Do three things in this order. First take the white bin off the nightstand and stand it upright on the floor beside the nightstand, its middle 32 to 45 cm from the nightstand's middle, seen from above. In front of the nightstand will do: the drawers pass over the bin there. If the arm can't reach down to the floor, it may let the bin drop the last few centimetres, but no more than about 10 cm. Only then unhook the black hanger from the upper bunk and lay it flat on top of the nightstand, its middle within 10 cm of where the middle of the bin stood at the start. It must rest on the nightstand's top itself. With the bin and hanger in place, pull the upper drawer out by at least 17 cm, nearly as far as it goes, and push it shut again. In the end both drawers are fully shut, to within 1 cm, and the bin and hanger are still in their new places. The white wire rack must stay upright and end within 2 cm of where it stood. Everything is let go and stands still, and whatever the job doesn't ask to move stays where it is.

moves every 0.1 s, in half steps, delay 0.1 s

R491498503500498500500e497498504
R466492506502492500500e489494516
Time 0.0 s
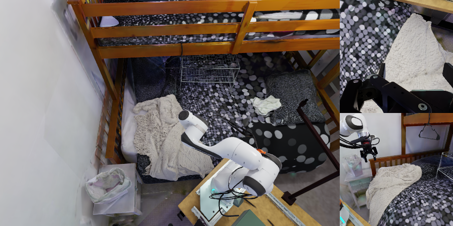C557 R548804394535593508450526418088e606723304

R427482511502480498500e474490534
R376470515504468499500e456484555
R325462514506456499500e432480575
R278462505506446499500e407480591
R238466486504436499500e382486603
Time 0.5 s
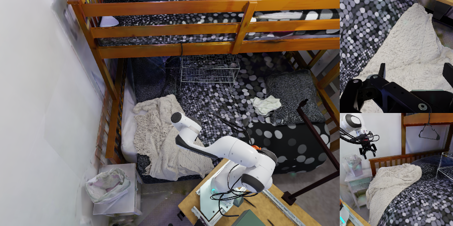C557 R531800394532593516463528411088e602721309

R205474458502430500500e359496607
R280486467500450500500e386500583
R264494442498446502500e374512579
R244498408495440505500e359526573
R298496424497452506500e387524553
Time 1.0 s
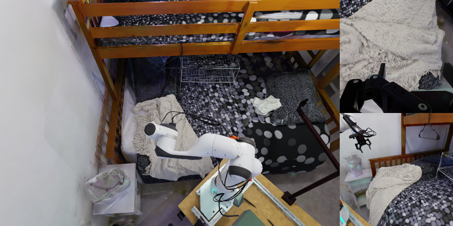C557 R486797383521594528498529404088e584720323

R275504381493446507500e370538548
R261512344490440508500e355552539
R314508380490454508500e383546530
R304516344488452510500e370560524
R304524319484448511500e364574513
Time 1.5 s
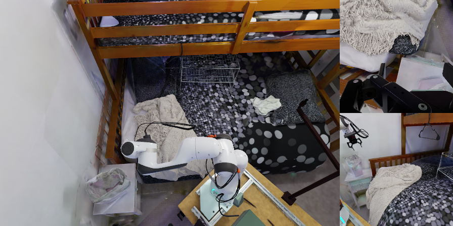C557 R448799356506596528529525408088e563726329

R348516361486460510500e391562509
R350522337484460509500e385576498
R356526326480460511500e384584490
R357528306478458512500e382596479
R373532309478460510500e389598470
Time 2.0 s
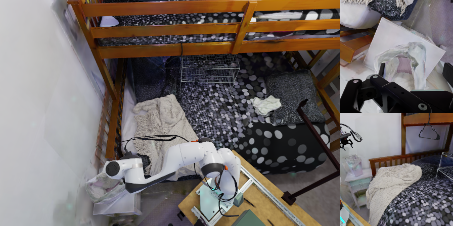C557 R422804323494598518552519416088e545736328

R395532335478468508500e404594469
R416526378483476507500e424582472
R436516426487484506500e444562482
R455506466491490505500e465542492
R469498490495494503500
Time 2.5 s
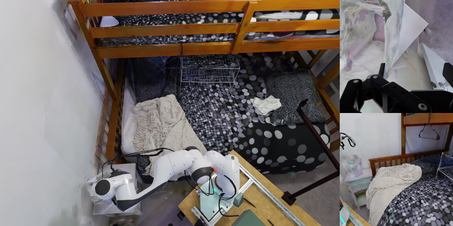C557 R408810294488599505565512425088e532749323

R479492502
R485492503
R489494502
R492496501
R496498501
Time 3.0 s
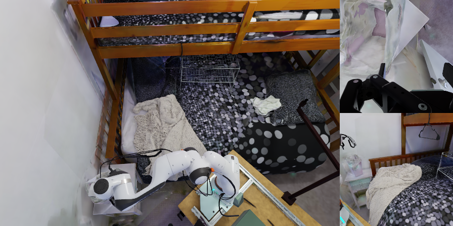C557 R405809294487599503565511425088e530751323

hold
hold
hold
hold
hold
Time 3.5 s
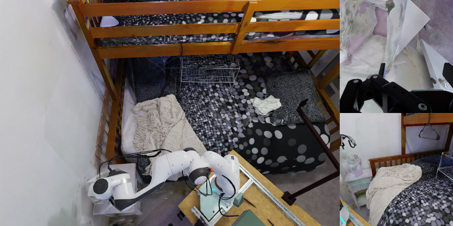C557 R405809294487599504566512426088e529752323

hold
R489526506498506500500
R475552514496510499500
R473558516496512499500
R462572522494516501500
R454578520493518503500
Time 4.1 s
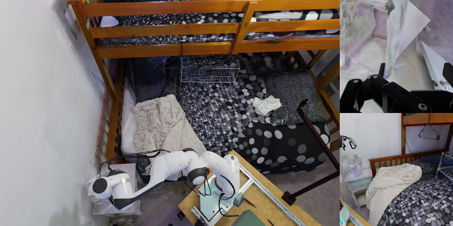C557 R404815295489599503565510424088e527755323

R448582521491520503500
R457560515493516503500
R462564509495514505500
R464570506495514505500
R469570505497514506500
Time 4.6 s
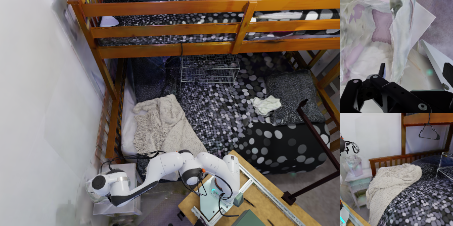C557 R398829299491600500560506420088e522764325

R475580504497512506500
R479582502499508506500
R486560502499506504500
R492544501501506504500
R494530501501506504500
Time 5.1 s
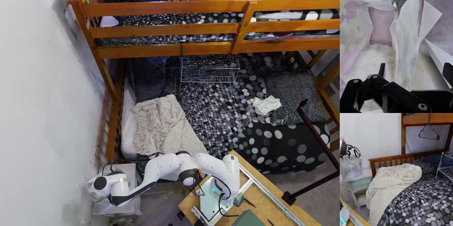C557 R395843300490600498557504418088e519769325

R496518501501506504500
R498512502501506504500
R498508502501506504460
R498506502501506504460
R497504504501506504460
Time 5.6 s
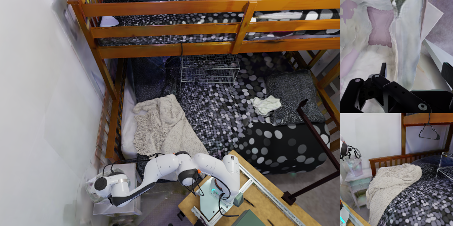C557 R395846299490600498557504418080e519771325

R497504504501506504460
R497504504501506504460
R502504502502504502460
R504500503502502502460
R506496501502502500465
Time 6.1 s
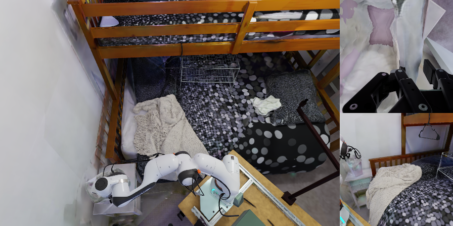C557 R394848299489599498555505417030e519771325

R506492503502500500475
R506490503502500500485
R504492503502500500495
R502494500
R500494500
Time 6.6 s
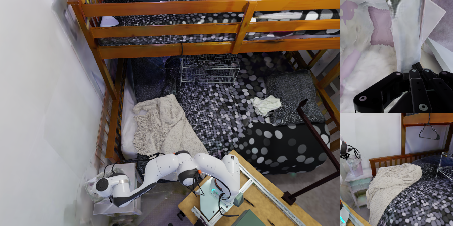C557 R395847300488599499555506417003e519769325

R500496500
R498496500
hold
hold
hold
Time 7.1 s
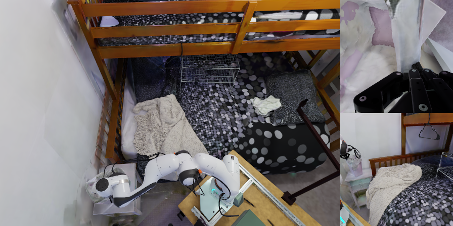C557 R395847300488599500555506417003e520769325

R498480500
R498462500502500502497
R500442500504500503497
R500430500506500503497
R504446501
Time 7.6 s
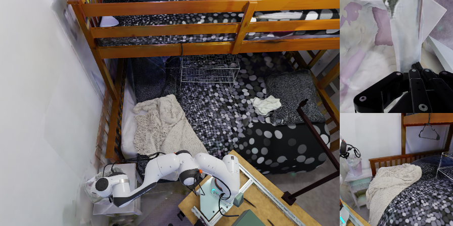C557 R394842300486599500555508417003e520767325

R504466501
R504488501
hold
R502504502
R502504502
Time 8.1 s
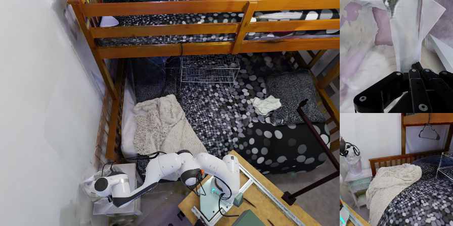C557 R394836300485599502555509417003e522765325

hold
hold
R496500499
R494500499
R494500499
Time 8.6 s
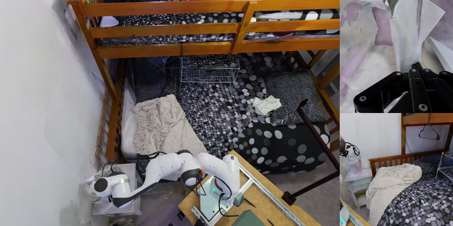C557 R395837300487599503555510417003e522765324

R494502499
R496502499
R496502499
hold
hold
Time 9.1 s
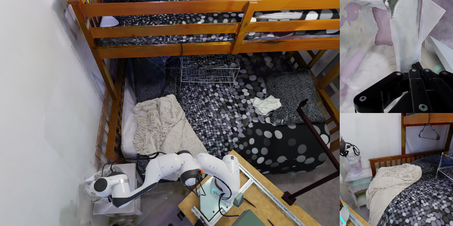C557 R395837300486599502555510417003e521765324

hold
hold
hold
R533498500502488498497
R561498499503480496497
R575496499505476495497
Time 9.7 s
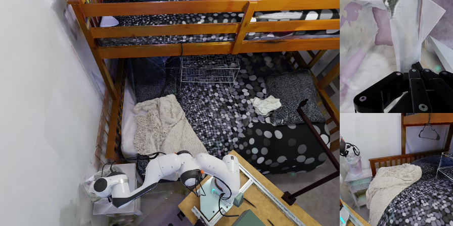C557 R395837300487599502556509418003e522765325

R597490503505470495497
R611486505507466497497
R623488507507464497497
R608490509507472497497
R616494510507472497497
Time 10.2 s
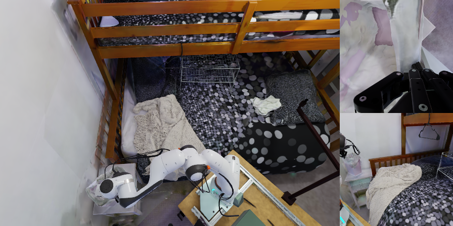C557 R407836298489599503569509429003e528754329

R618494509505470497497
R627494506505466495497
R610494507503474496497
R612494508505474497497
R617494506505470497497
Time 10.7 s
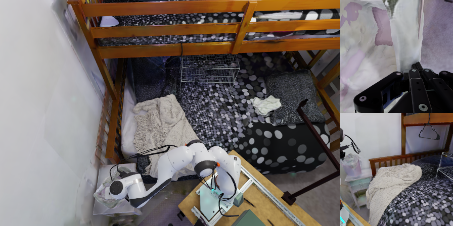C557 R422835298492600505581509442003e539742331

R625494506505468497497
R606492507502474498497
R608492509504474499497
R612492512504472499497
R620494511504470499497
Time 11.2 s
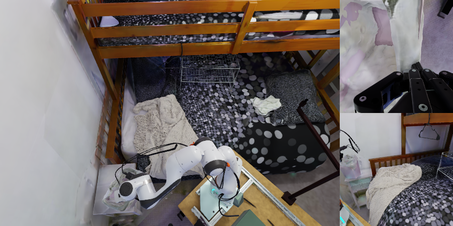C557 R437835298495600507590507458003e550733330

R601494512504476501497
R605494514506476501497
R609496515506474499497
R617498515506470499497
R598498517506476501497
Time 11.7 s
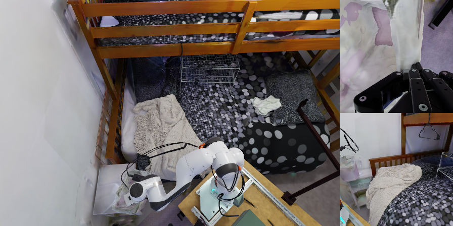C557 R452834296498600507597504475003e562726325

R598506521508476503497
R599516524510476504497
R608526523508472501497
R588522522508480503497
R579536522507482505497
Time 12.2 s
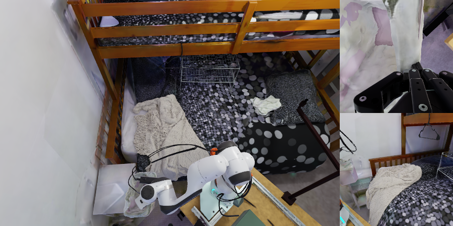C557 R468836296499600510600501492003e575722317

R571548521507484505497
R574566517506482503497
R560554517504486503497
R548564517501490504497
R534572516501494506497
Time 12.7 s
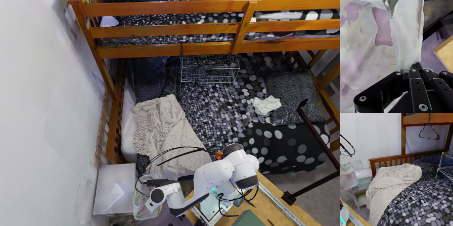C557 R479846296500599513600500504003e581721313

R529586517501494506497
R524574514501496504497
R516582511
R508588510
R503600507497504504497
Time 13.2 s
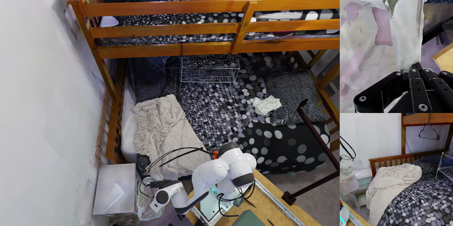C557 R483858298498599515600501509003e576722316

R506586501495506503497
R507590497494506501497
R505592497494506501497
R503598496493506503497
R502580490492506501497
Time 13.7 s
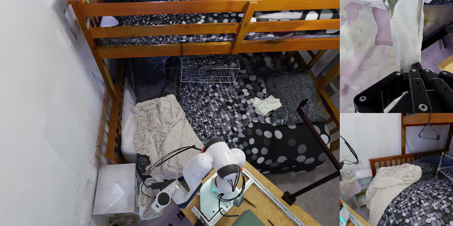C557 R484873300497599517600502510003e561727326

R502582486492506501497
R500584486494504501497
R500592486495504503497
R504576487494504501497
R507580485494504501497
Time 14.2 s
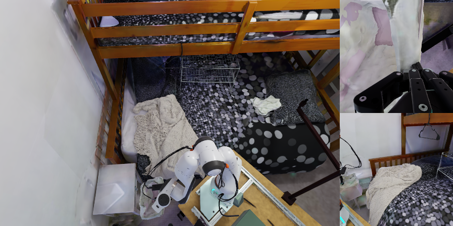C557 R483889300497599516600502509003e547735331

R504584487494504501497
R504592487494504501497
R507574485494504501497
R507578483492504501497
R507582483492504501497
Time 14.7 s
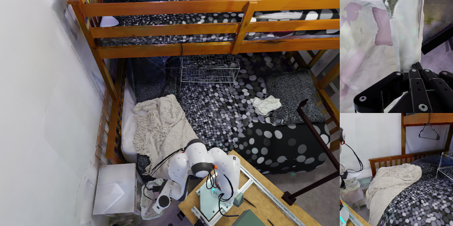C557 R483904300497599517600502509003e535746332

R507590485494504501497
R509574485494504501497
R509578481492504501497
R509582481492504501497
R509590483492504501497
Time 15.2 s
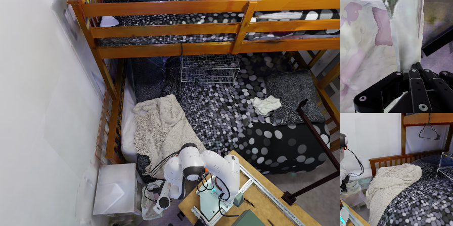C557 R483919300496598517600502509003e526757330

R511572484492504499497
R511576482492504499497
R511580482492504499497
R511588482492504501497
R513572482492504501497
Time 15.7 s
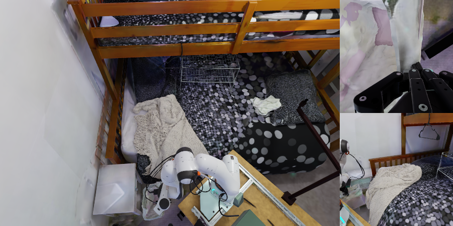C557 R483934301496598517600502509003e520770328

R516578480490504498497
R516582480488504498497
R514590480488504498497
R515572482488504498497
R518578481488504498497
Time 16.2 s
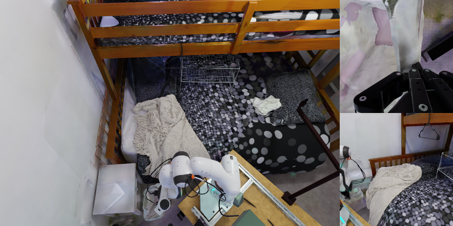C557 R483949301496599516600502509003e515784327

R518582481486504500497
R518590479486504500497
R518572479486506498497
R520578479484506497497
R518580479484504497497
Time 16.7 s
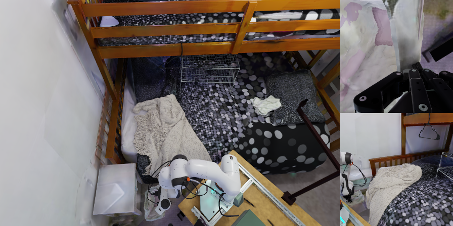C557 R484964301496599514600502509003e513798327

R518590479482504499497
R518572479484504499497
R520578479482504497497
R520582477482506497497
R518584479480504497497
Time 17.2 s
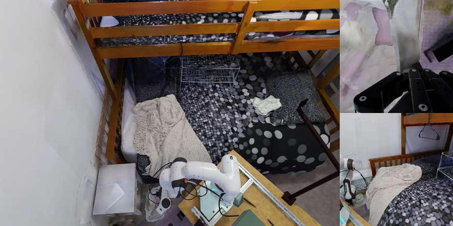C557 R485978301496599511600503509003e514813327

R518574479480504497497
R518566481480504497497
R516556480482504497497
R514546478482504497497
R514538476482504497497
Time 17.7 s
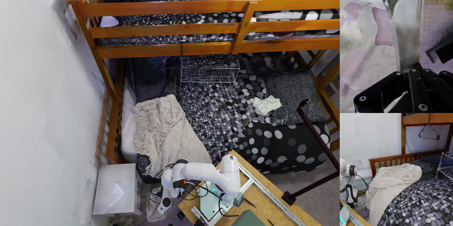C557 R486992301496600507600503509003e517826328

R515530474484504497497e515538505
R515524474485504495497e514532502
R514520476485504495497
R514518478487504496497
R514518478486504498497
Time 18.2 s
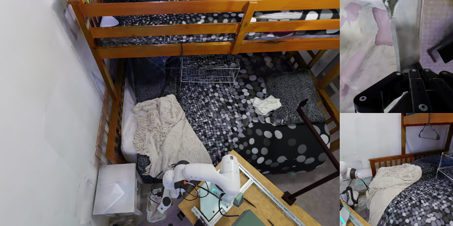C557 R486998301497600504600503509003e520833329

R516516478486504498497
R516510478488504498497
R516504480489504496497
R516498480489504496497
R514496480489502496497
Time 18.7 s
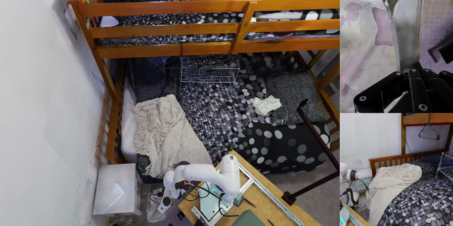C557 R486999301496600503600504509003e521836329

R516494480489504496497
R516494478489504496497
R517496483490504496497
R516496489492502497497
R513496496
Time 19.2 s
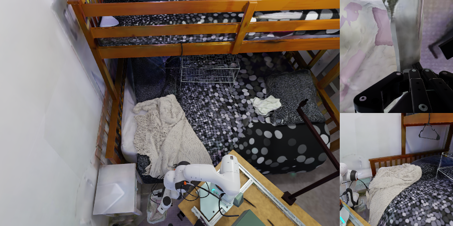C557 R487999298497600500600503508003e522837329

R508496499
R502496500
R500496498
R498496498
R498496498
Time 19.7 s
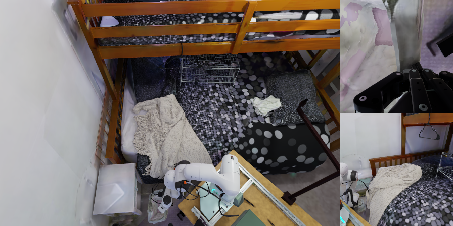C557 R488999298498600498600502507003e522837330

R498496500
R498496502
R500496502
R499496504
R499496504
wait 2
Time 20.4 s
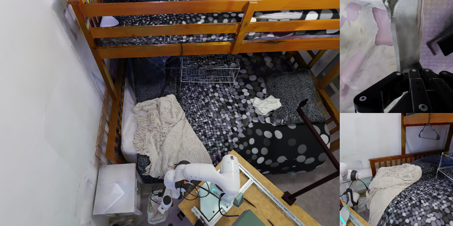C557 R488999298498600498600502507003e522837330

hold
hold
R501502504
R499502504
hold
hold
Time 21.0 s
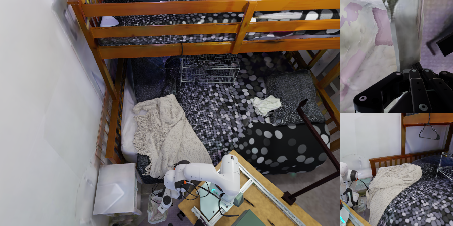C557 R488999298498600498600502507003e521836330

hold
hold
R500502500500500500540
R500502500500500500540
R500502500500500500540
R502502498500500500540
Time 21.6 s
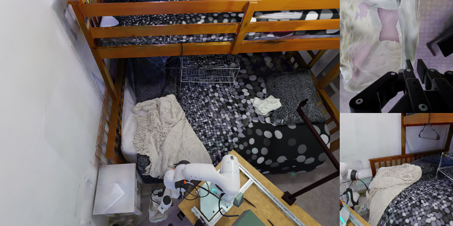C557 R487999298498600498600502507020e521836330

R504504499500500500537
R506504499500500500528
R504504499500500500518
R504504499500500500509
R502504498
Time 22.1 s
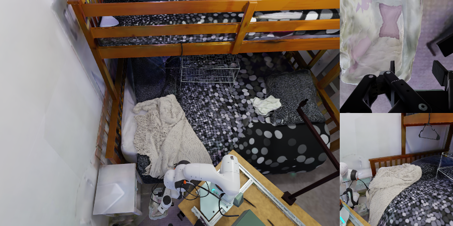C557 R488999298498600498600502508062e521836330

R500504498
hold
hold
hold
hold
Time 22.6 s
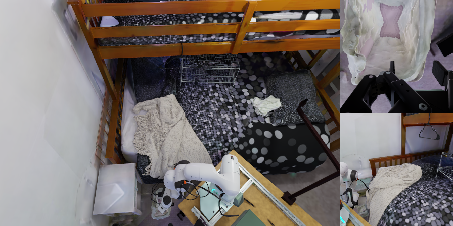C557 R488999298498600498600502508062e521836330

hold
R496466499504500501500
R494428501
R492388501508500501500
R489354502510500500500
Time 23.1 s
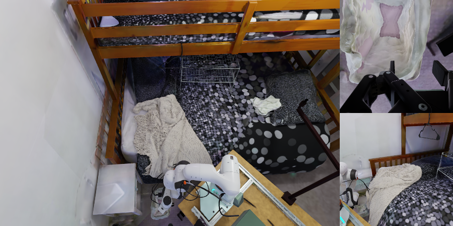C557 R488997298497600499600503508062e520833329

R493334505513500498500
R500326510513500498500
R509326516515502497500
R517328519517502497500
R519328520517502497500
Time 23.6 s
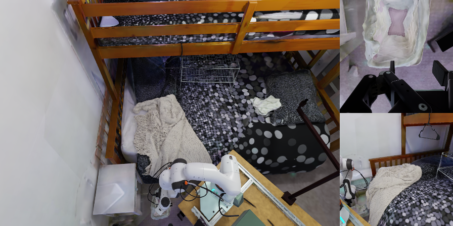C557 R483974296496600503600504508062e514809325

R520328516515502497500
R518330511515502497500
R518332511515500497500
R520374512513498496500
R522414512509498495500
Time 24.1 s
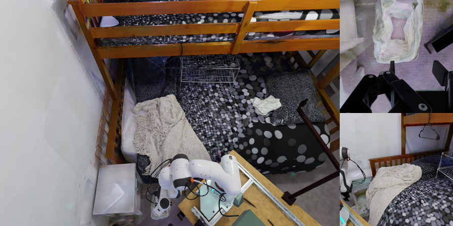C557 R482948297495599511600505506062e515784323

R524452512505498495500
R523476510503498494500
R517484509
R511486508
R505484505
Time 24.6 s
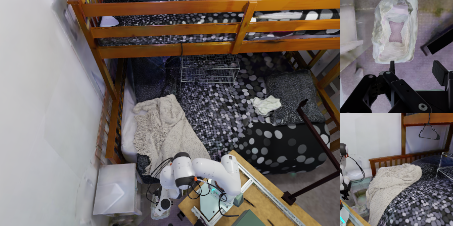C557 R484941298496599513600503507062e517776323

R502484502
R500488502
R500494500
hold
hold
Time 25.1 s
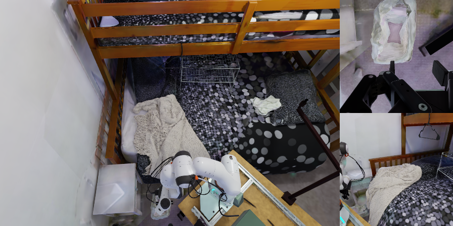C557 R485939299497599514600502508062e518774324

R498504498
R498504498
R498504498
R498504500
R498504500
R498504500
R498504500
R504470533506502501491
R511434567512502500491
R517400598516502501493
R522372618520500502500
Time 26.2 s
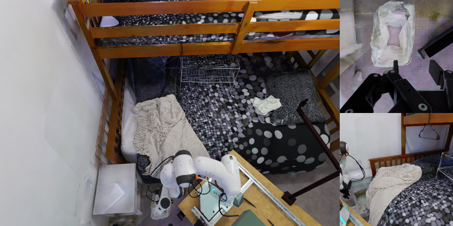C557 R485937302497599517600502507053e519771325

R521392591516500501500
R527388590516500501500
R530386593518500501500
R534376606520500502500
R532364615520500502500
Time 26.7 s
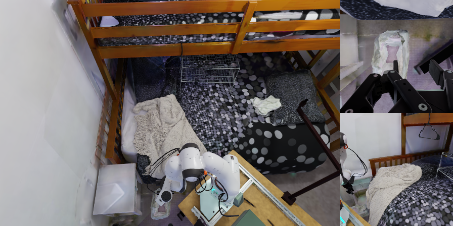C557 R487919320497596527600501507053e529754330

R534358618520500502500
R534356620520500502500
R534356618520500502500
R533356613520498503500
R533358611520498503500
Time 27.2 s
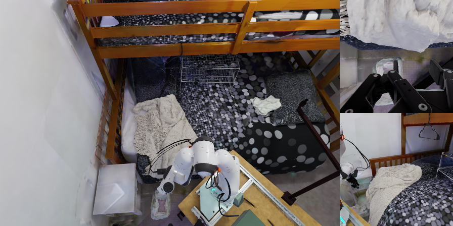C557 R491897343498592540600500507053e545737332

R531358611522500504500
R531360611522500504500
R530360609519500505500
R530362609519498505500
R528362608519498505500
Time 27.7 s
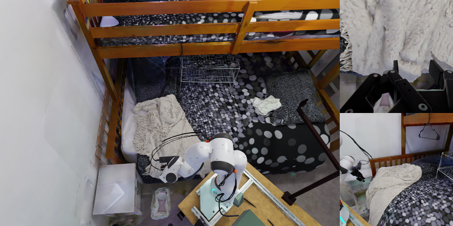C557 R495874365498585552600499507053e566725331

R528362608519500505500
R526362606519500505500
R526364606519500505500
R526366606519498505500
R524368606519498505500
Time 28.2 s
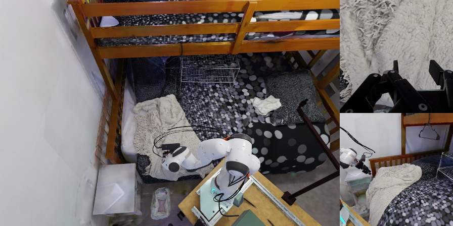C557 R500851387497577563600498506053e585720327

R524368606519498505500
R522368607521496506500
R517366613524496504500
R512364616524496504500
R510364617524496504500
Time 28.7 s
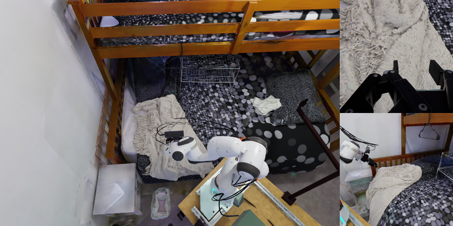C557 R505829407497570572600498505053e599720323

R510364617524496504500
R512364618524496504500
R512366618524498504500
R509366619524496504500
R507368619524496504500
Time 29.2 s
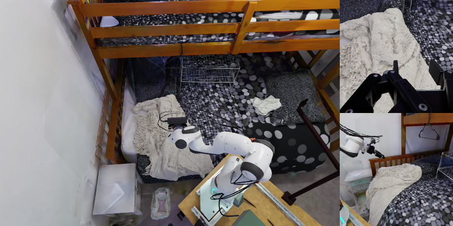C557 R510806428497559581600498504053e605720321

R505370619524496504500
R503370620522494504500
R501372622522494504500
R500374624522494504500
R498378628522494502500
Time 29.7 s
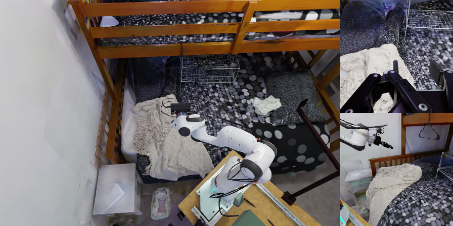C557 R515782448498548588600498503053e605720321

R495380629522494502500
R493380631524494502500
R493380633524494502500
R492380635524494500500
R494378635524494500500
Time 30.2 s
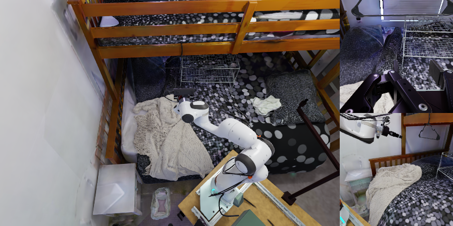C557 R519760469497536593600499503053e601720326

R494378635524494500500
R494376635524494500500
R492376637525494498500
R492376637525494498500
R490376636525496498500
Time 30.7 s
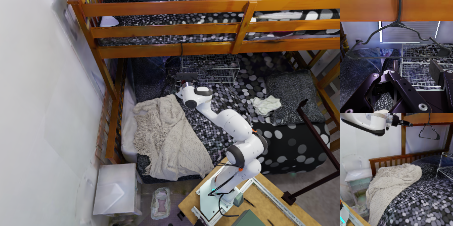C557 R524737490497523597600499503053e593720335

R482414602518496499500
R474448568513494498500
R467478539506494499500
R470490523504494501500
R477492516504494501500
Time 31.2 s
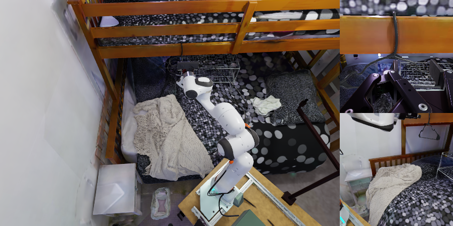C557 R525725503498515599600498502053e585722343

R479492513502494500500
R486494510
R490496508
R495500505
hold
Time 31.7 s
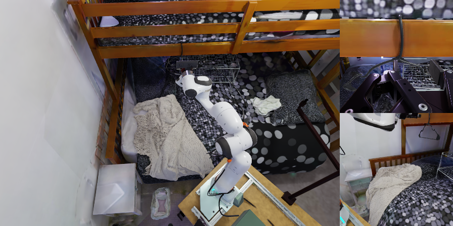C557 R522724505496514599600499505053e584723345

hold
hold
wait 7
R497498526500500500491
R492494555500500500491
R492494555502500500494
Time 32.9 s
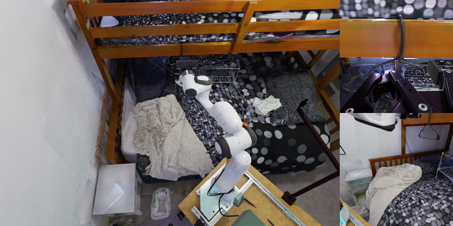C557 R522724506495515599600499505047e582724347

R484496576
R478496590
R476492591
R475492597
R473490597
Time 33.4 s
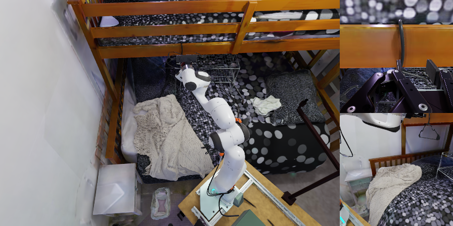C557 R522723518495516599600500505044e577728356

R473492583
R476492567
R480494545
R483492529
R485494518
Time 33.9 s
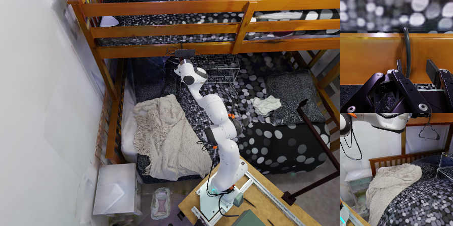C557 R520723530496515599600499505044e572736367

R486496510
R488498508
R489502506
R491502506500500500460
R493504505500500500460
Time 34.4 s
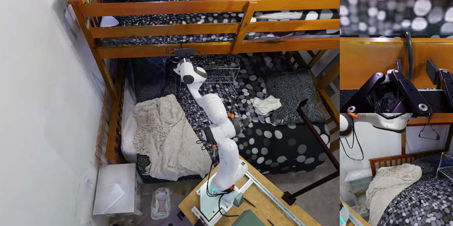C557 R519722531495514599600499505042e571737368

R495504503498500500460
R498502502498500500470
R500500500500500500479
R502504500500502500489
R502504500500502500493
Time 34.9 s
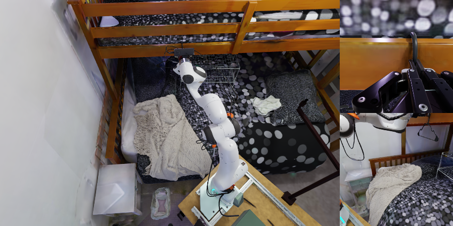C557 R518722531494514599600499506007e571738369

R502504500500502500493
R502504500500502500493
R502504500
R502504500
R502504500
hold
R502500498490502498493
R503496496480502498493
R501482492474500497493
R502468488474498497493
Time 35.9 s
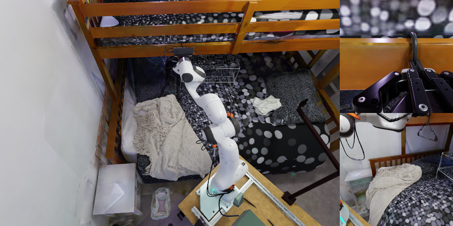C557 R518722531496519598600499504007e571738369

R503450480484496497493
R501436472492496499493
R501428447
R501426423
R503422401
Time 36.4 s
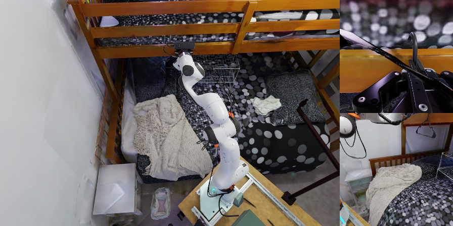C557 R519714528497526596600499503007e572737369

R506424383496496497493
R508430373494496497493
R511438370495496495493
R510464398495496495493
R509488428495496495493
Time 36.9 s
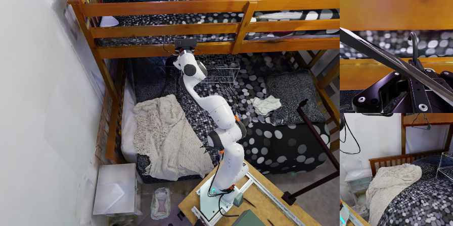C557 R519698513496526597600500504007e576730359

R508506455494496497493
R505514472497496495493
R502510476
R502504476
R502500476
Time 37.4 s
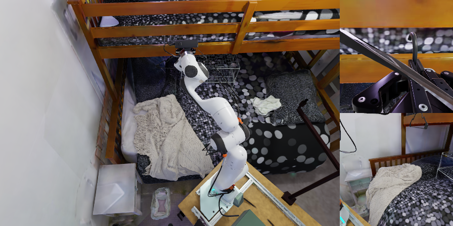C557 R520698509496527596600499504007e578727353

R501500482
R500502490
R498504498
R497504504
R497502508
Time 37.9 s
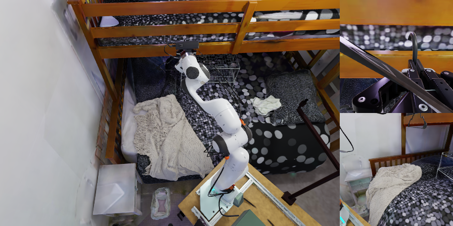C557 R520698505495528596600498505007e580725350

R499500508
R499496506
R499496506
R501496506
R501496506
R501496506
R501496506
R497498506500502502493e495504507
R485506503499502506493e492504509
R468516498494500511493e488506508
R445532492490500521493e484506509
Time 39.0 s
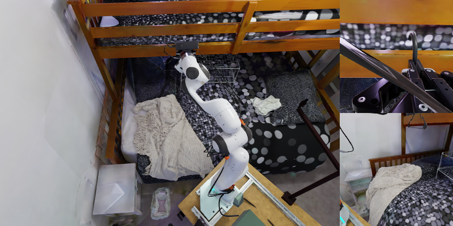C557 R519698505495528596600498506007e579726350

R420546484485500528493e478508508
R399560474480502535493e474510508
R382574465475502540493e468510507
R368586454470504545493e466512506
R356596442465506549493e462512506
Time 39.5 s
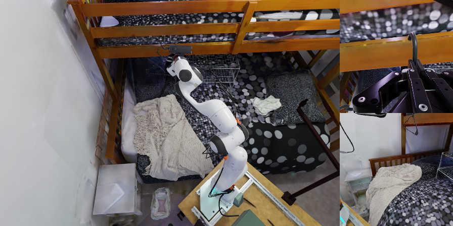C557 R503707502489534593599516506007e576727351

R346606430460508552493e459514503
R338614417456510553493e455516502
R331622401452512552493e451516500
R327628384450516552493e450518497
R324634367446518551493e446518493
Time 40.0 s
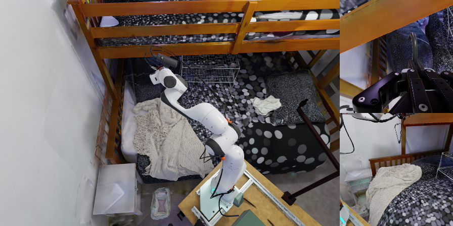C557 R473728488478550584589546496007e568729351

R325638351443522549493e445520488
R330642334439524546493e444520486
R337644317438528542493e444522482
R348646305437532538493e443522478
R358646290436534531493e444524474
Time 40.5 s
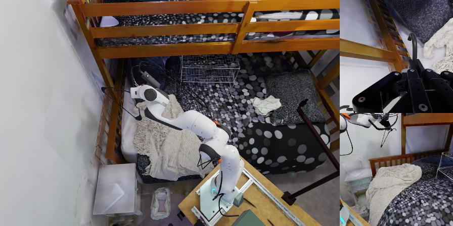C557 R439755458469568566570563467007e558733349

R371644278437536525493e444524470
R418598343454528516493e461516479
R427596337455528512493e464518475
R434600322452534510493e462518473
R433616283446538509493e458522464
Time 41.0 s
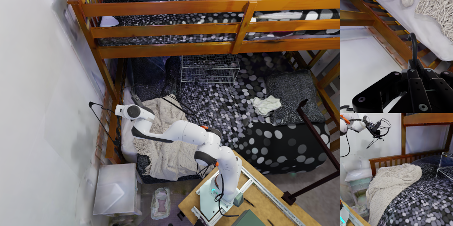C557 R418779423468582547552557436007e549737344

R434624255444540504493e455524457
R456588322461530501493e467518468
R472586324464530496493e469518468
R483586320463534493493e471518467
R489594295459538491493e468520462
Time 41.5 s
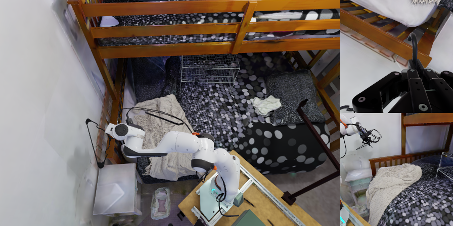C557 R407799386473592529536538415007e542740337

R494596280459538489493e467522456
R504592281464538486493e470522454
R516584296468536484493e473522455
R524574315473534483493e477520459
R529564335475532481493e480518462
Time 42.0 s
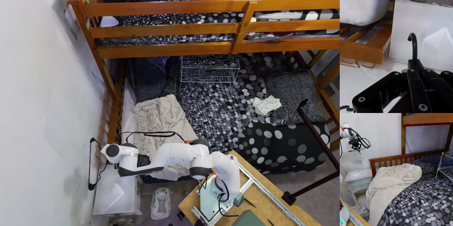C557 R405817347483598513517516403007e536744329

R534554356479528482493e484516467
R534544376483524483493e487514471
R532534398486520485493e490510476
R528524420488516486493e493508483
R524514443492512488493e494506487
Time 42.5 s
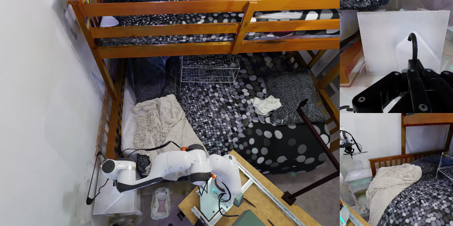C557 R409828322492600505503506400007e534747323

R519506463494508491493e497504493
R514500476495506493493
R513498482495504493493
R513496482495504493493
R513498482495504493493
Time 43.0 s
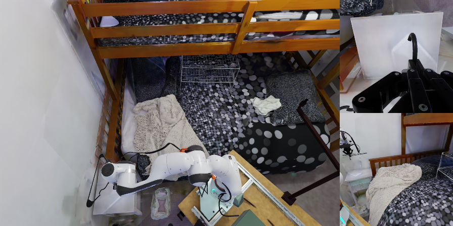C557 R411829319494600504500504400007e533747322

R513498482495502495493
R509498485497502495493
R506498491
R503498494
hold
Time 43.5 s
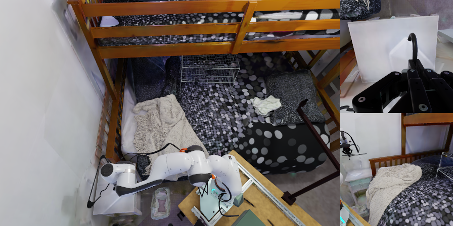C557 R412829317497600502498502400007e533747322

hold
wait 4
R498530502
R496560501
R494576501
R489592502
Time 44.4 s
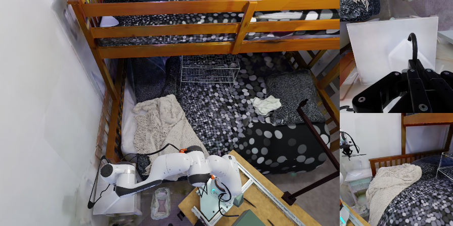C557 R412832316498600502498502400007e532749322

R491598503
R491598505
R493598505
R493598507
R493596507
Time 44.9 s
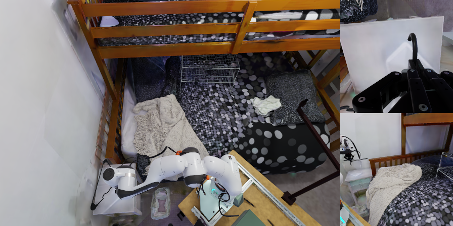C557 R410851315499600501498501400007e527755322

R492596509
R492596509
R492596509
R490596508503498505493
R488596510503498505493
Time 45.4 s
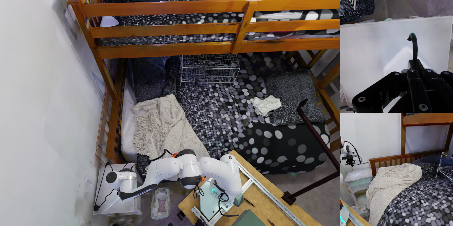C557 R410869315499600500498500400007e523763322

R486596510503498505493
R484594509505498505493
R482596509505498505493
R482594509505498507493
R482594509505498507493
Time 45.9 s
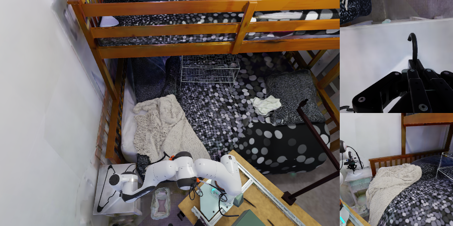C557 R410888315499600500498500400007e518772322

R482594509505498505493
R484574511505498505493
R482554509505498505493
R482530509507498507493
R484512509507498507493
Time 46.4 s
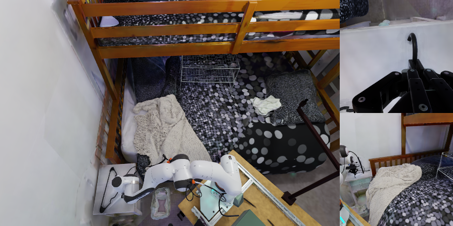C557 R409903315499600499497499400007e515782322

R486504510505498505493
R490500510505496505493
R492500511505496505538
R494502511506496503538
R494502511506496503535
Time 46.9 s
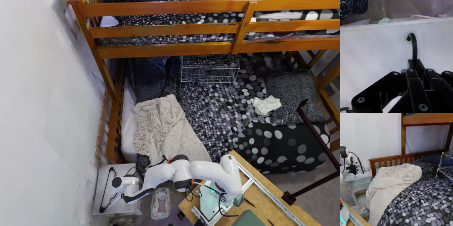C557 R408904315498600500497500400014e515784321

R494502509506498503525
R497502506504498503516
R498502502502500502507
hold
hold
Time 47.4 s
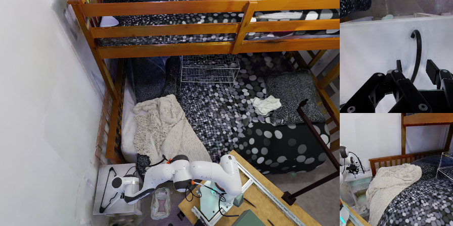C557 R407904316496600502499502400044e515784321

hold
hold
hold
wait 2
R506464501500500500517
R510426502500500500517
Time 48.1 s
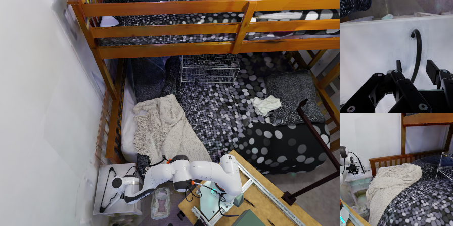C557 R407904316496600502498502400046e515783321

R539426509499498508514
R572434519498496512505
R595456523498496514500
R619476529498494514500
R629488531497494516500
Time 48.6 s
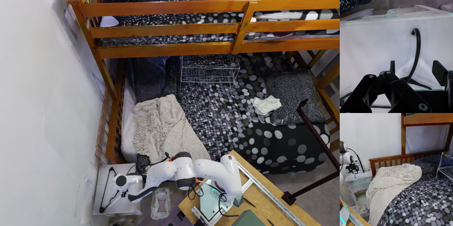C557 R410896318487599502499501400062e519772322

R627492529499492516500
R621506529498492520500
R611518530498490522500
R597524527498492522500
R570544527498490522500
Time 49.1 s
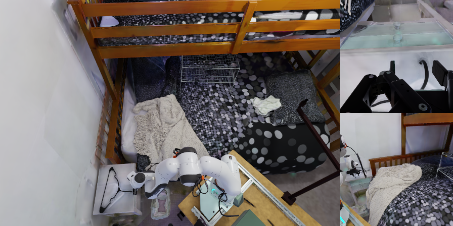C557 R427901323473596500501500400062e524761325

R546554524498490520500
R525560521499490518500
R509550516500492514500
R498548514500494512500
R492542513500494510500
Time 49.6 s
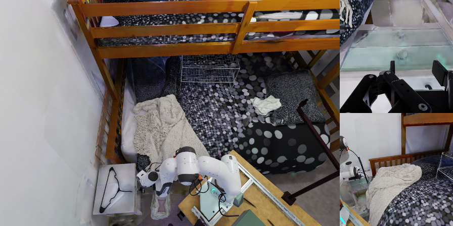C557 R435911327462592498504499400062e522765327

R487538514500494510500
R483534513500494510500
R481530513501494508500
R481528513501494506500
R481524513501494506500
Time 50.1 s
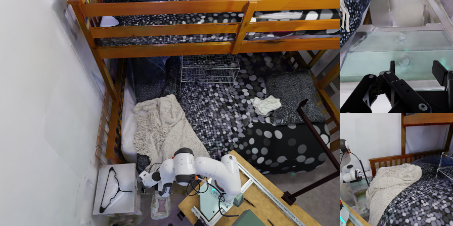C557 R436917327457590497505499400062e519771328

R481522513501494506500
R482522511501494506500
R484520511501494506500
R484516509501496504500
R486510508
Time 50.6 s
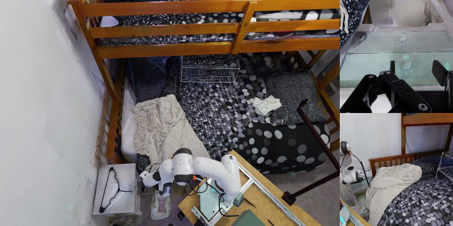C557 R435921328455589496506499400062e517775329

R484506507
R486502508
R486502508
R488502508
R491502506
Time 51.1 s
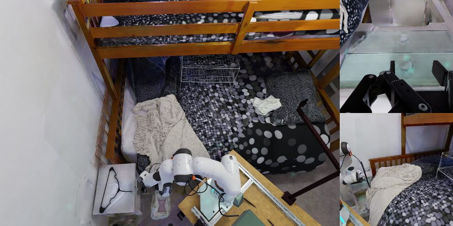C557 R434921328454589496506499400062e517776329

R493504505
R496504499
R498502498
hold
hold
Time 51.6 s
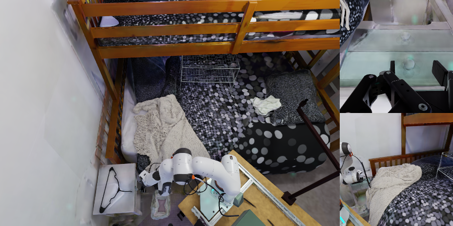C557 R433922329453588496508499400062e517778330

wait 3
R482520499500500510500
R460542497499500518500
R458544497498500520500
R452560496499500518500
R446564495500500514500
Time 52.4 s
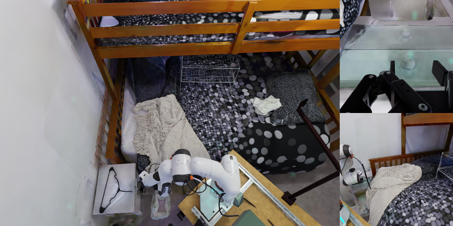C557 R430925329449586495508499400062e515783330

R448554497500500512500
R452542496500500510500
R464526498501500508500
R474514497
R484506497
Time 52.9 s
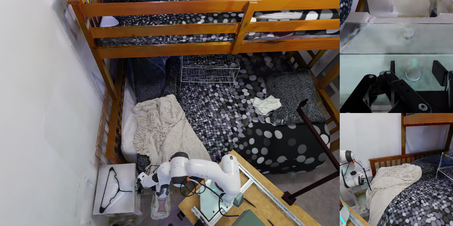C557 R423934329445583495508499400062e514795330

R490502496
R494502497
R496502497
R496502497502498502460
R498500498502498502460
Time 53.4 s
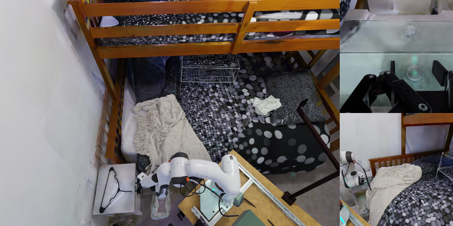C557 R422934329444583495508499400060e513797330

R498500498502500500460
R500500498500500500460
R500500498500500500462
R500498500500500500472
R500498498500500500476
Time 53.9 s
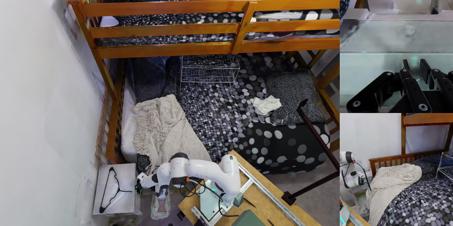C557 R422934328444583495508499400024e513797330

R500498498500500500476
R500498498500500500476
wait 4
R528496501501500494490
R557492502502500490490
R588492505501500484490
R613492506502500478490
R623492507500500476490
R631492507501500474490
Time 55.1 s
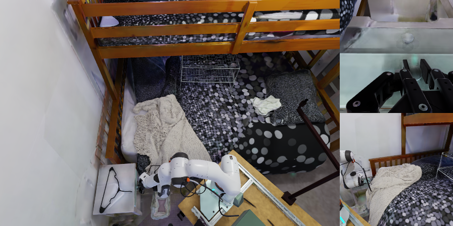C557 R428934329446584496508500400024e514794329

R637492508501500472490
R633492507501500472490
R635490508501500472490
R635490508501500472490
R627490508501498474490
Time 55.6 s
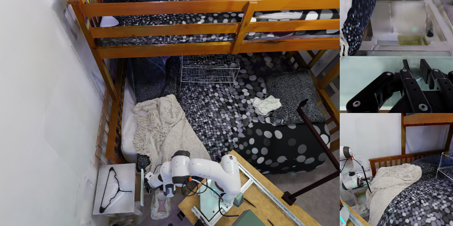C557 R445934330455589496508500400024e515786329

R605490506502498478490
R595490505502498480490
R584490505502498480490
R577490503501498482490
R570490504501498484490
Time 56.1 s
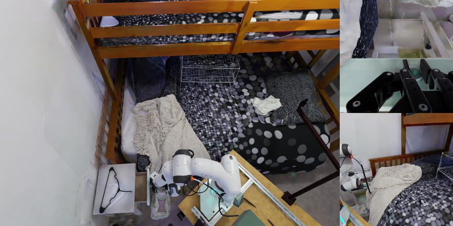C557 R458934331462593497507500400024e516781329

R564490503501498484490
R559490502500498486490
R554490503500498486490
R552490503500498486490
R552490503500498486490
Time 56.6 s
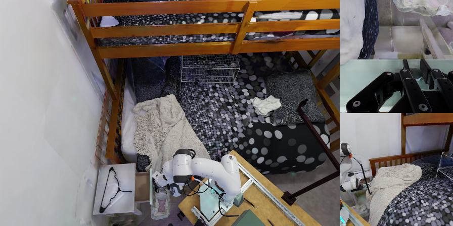C557 R464934331465594497507500400024e516779329

R548490502500498486490
R542490501500498488490
R536490502500498488490
R532490502500498490490
R532490502500498490490
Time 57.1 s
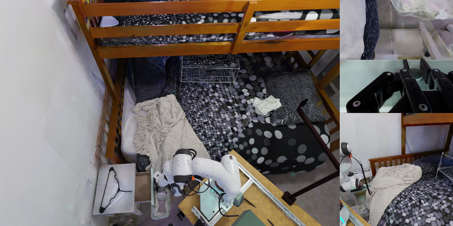C557 R466934331467594497507499400024e517778329

R530490501500498490490
R528490501500496490490
R518490499499498494490
R508490499
R498490500
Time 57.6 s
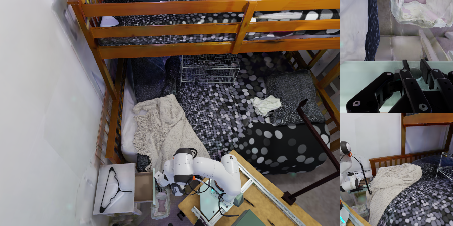C557 R471934332472596497508500400024e517776329

R492490499
R488490498
R486490498
R486490498
R486490498
R486490498
R486490498
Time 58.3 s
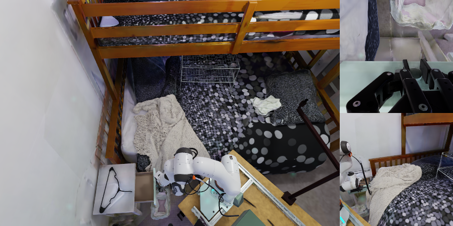C557 R472934332473596497508499400024e518775330

R486490498
R486490498
R486490498499500504520
R486490498499500504520
R486490498501500504520
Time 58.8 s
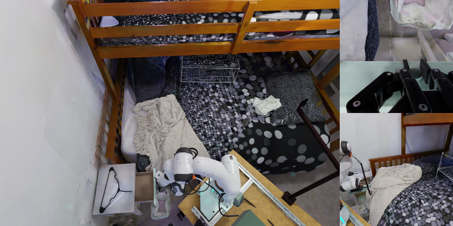C557 R470933331471596497508499400028e518775330

R508508503501500496511
R524530504501500492500
R530540505501500492500
R526540505501500492500
R517534505
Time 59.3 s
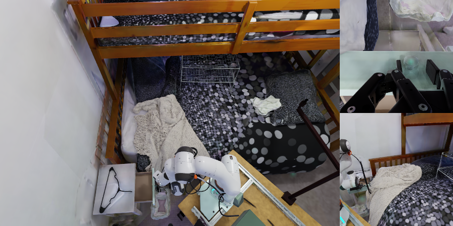C557 R468929331469595496508499400044e519772330

R507524505
R497514506
R489506504
R489500502
R476488500501500504500
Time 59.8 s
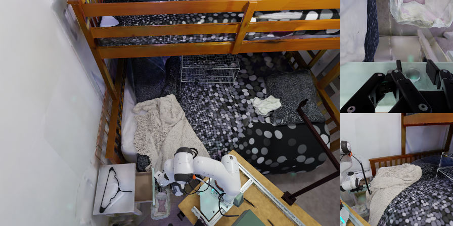C557 R471933331471596497508499400044e518775330

R464478498
R440476495501500508500
R422476492500500512500
R407480488499500516500
R395486486498500520500
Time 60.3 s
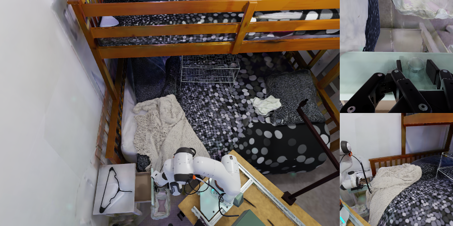C557 R462931332468595497509500400044e518775330

R401494485497502518500
R399500484497502520500
R395502484496502522500
R401502485497502520500
R397502484494504521500
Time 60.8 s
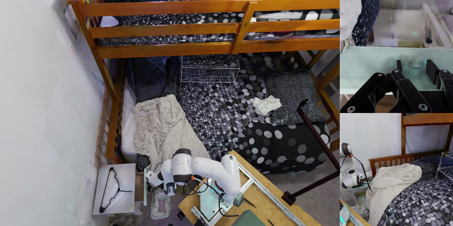C557 R446930331459591497510501400044e516780330

R393502483494504523500
R401502485494504521500
R397502484494504523500
R393502483494504523500
R405502485495504519500
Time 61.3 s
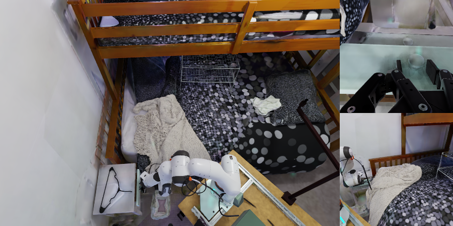C557 R430930330450587496510502401044e515787329

R419502486493504515500
R443500488494506511500
R461500491495506507500
R475500492495506503500
R485500493495504503500
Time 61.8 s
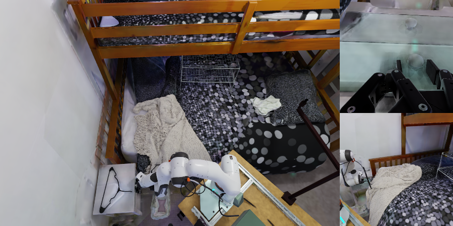C557 R420931329445583496510502401044e514794329

R519494495497504495500
R549490497495506491500
R555488498496506489500
R584464498497506483540
R601438502498506479540
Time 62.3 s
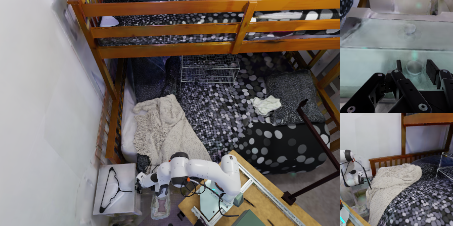C557 R423932329447585496510501401045e514792329

R607402503498506475540
R609376505499506473532
R607358505499504473523
R589386500500504480513
R592388496497504481500
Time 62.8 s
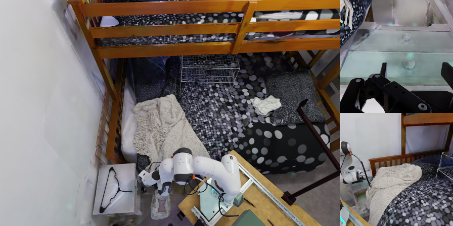C557 R435918330456590497509501400086e518774330

R577424491497502485500
R561450490496502489500
R544470492497502493500
R532482491
R526488490
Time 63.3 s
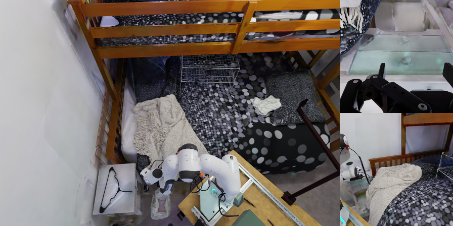C557 R442908331462592498508501400089e524760330

R518486491
R509486494
R502490498
R500494502
hold
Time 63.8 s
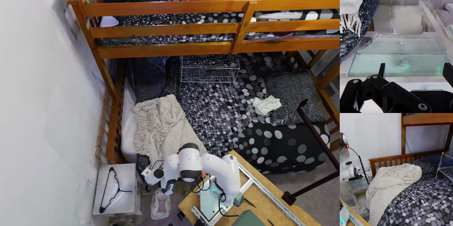C557 R445906329463593497508500400089e526758330

hold
R498504500
R498504498
R498504500
R498504500
R498504500
R498504500
R498504500
R498504500
R498504500
R498504500
R498504500
R498504500
R496502499
R496502499
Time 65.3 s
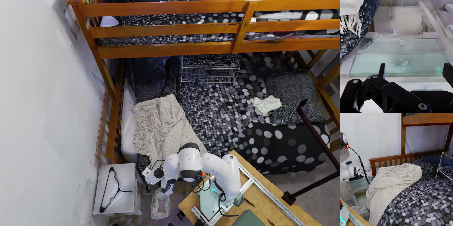C557 R446906330463593497507500400089e526758330

R494500499
R494500501
R496500499
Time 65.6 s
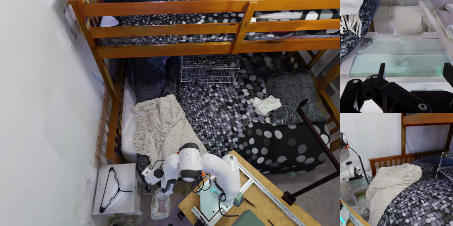C557 R446906330463593497507500400089e526758330

done
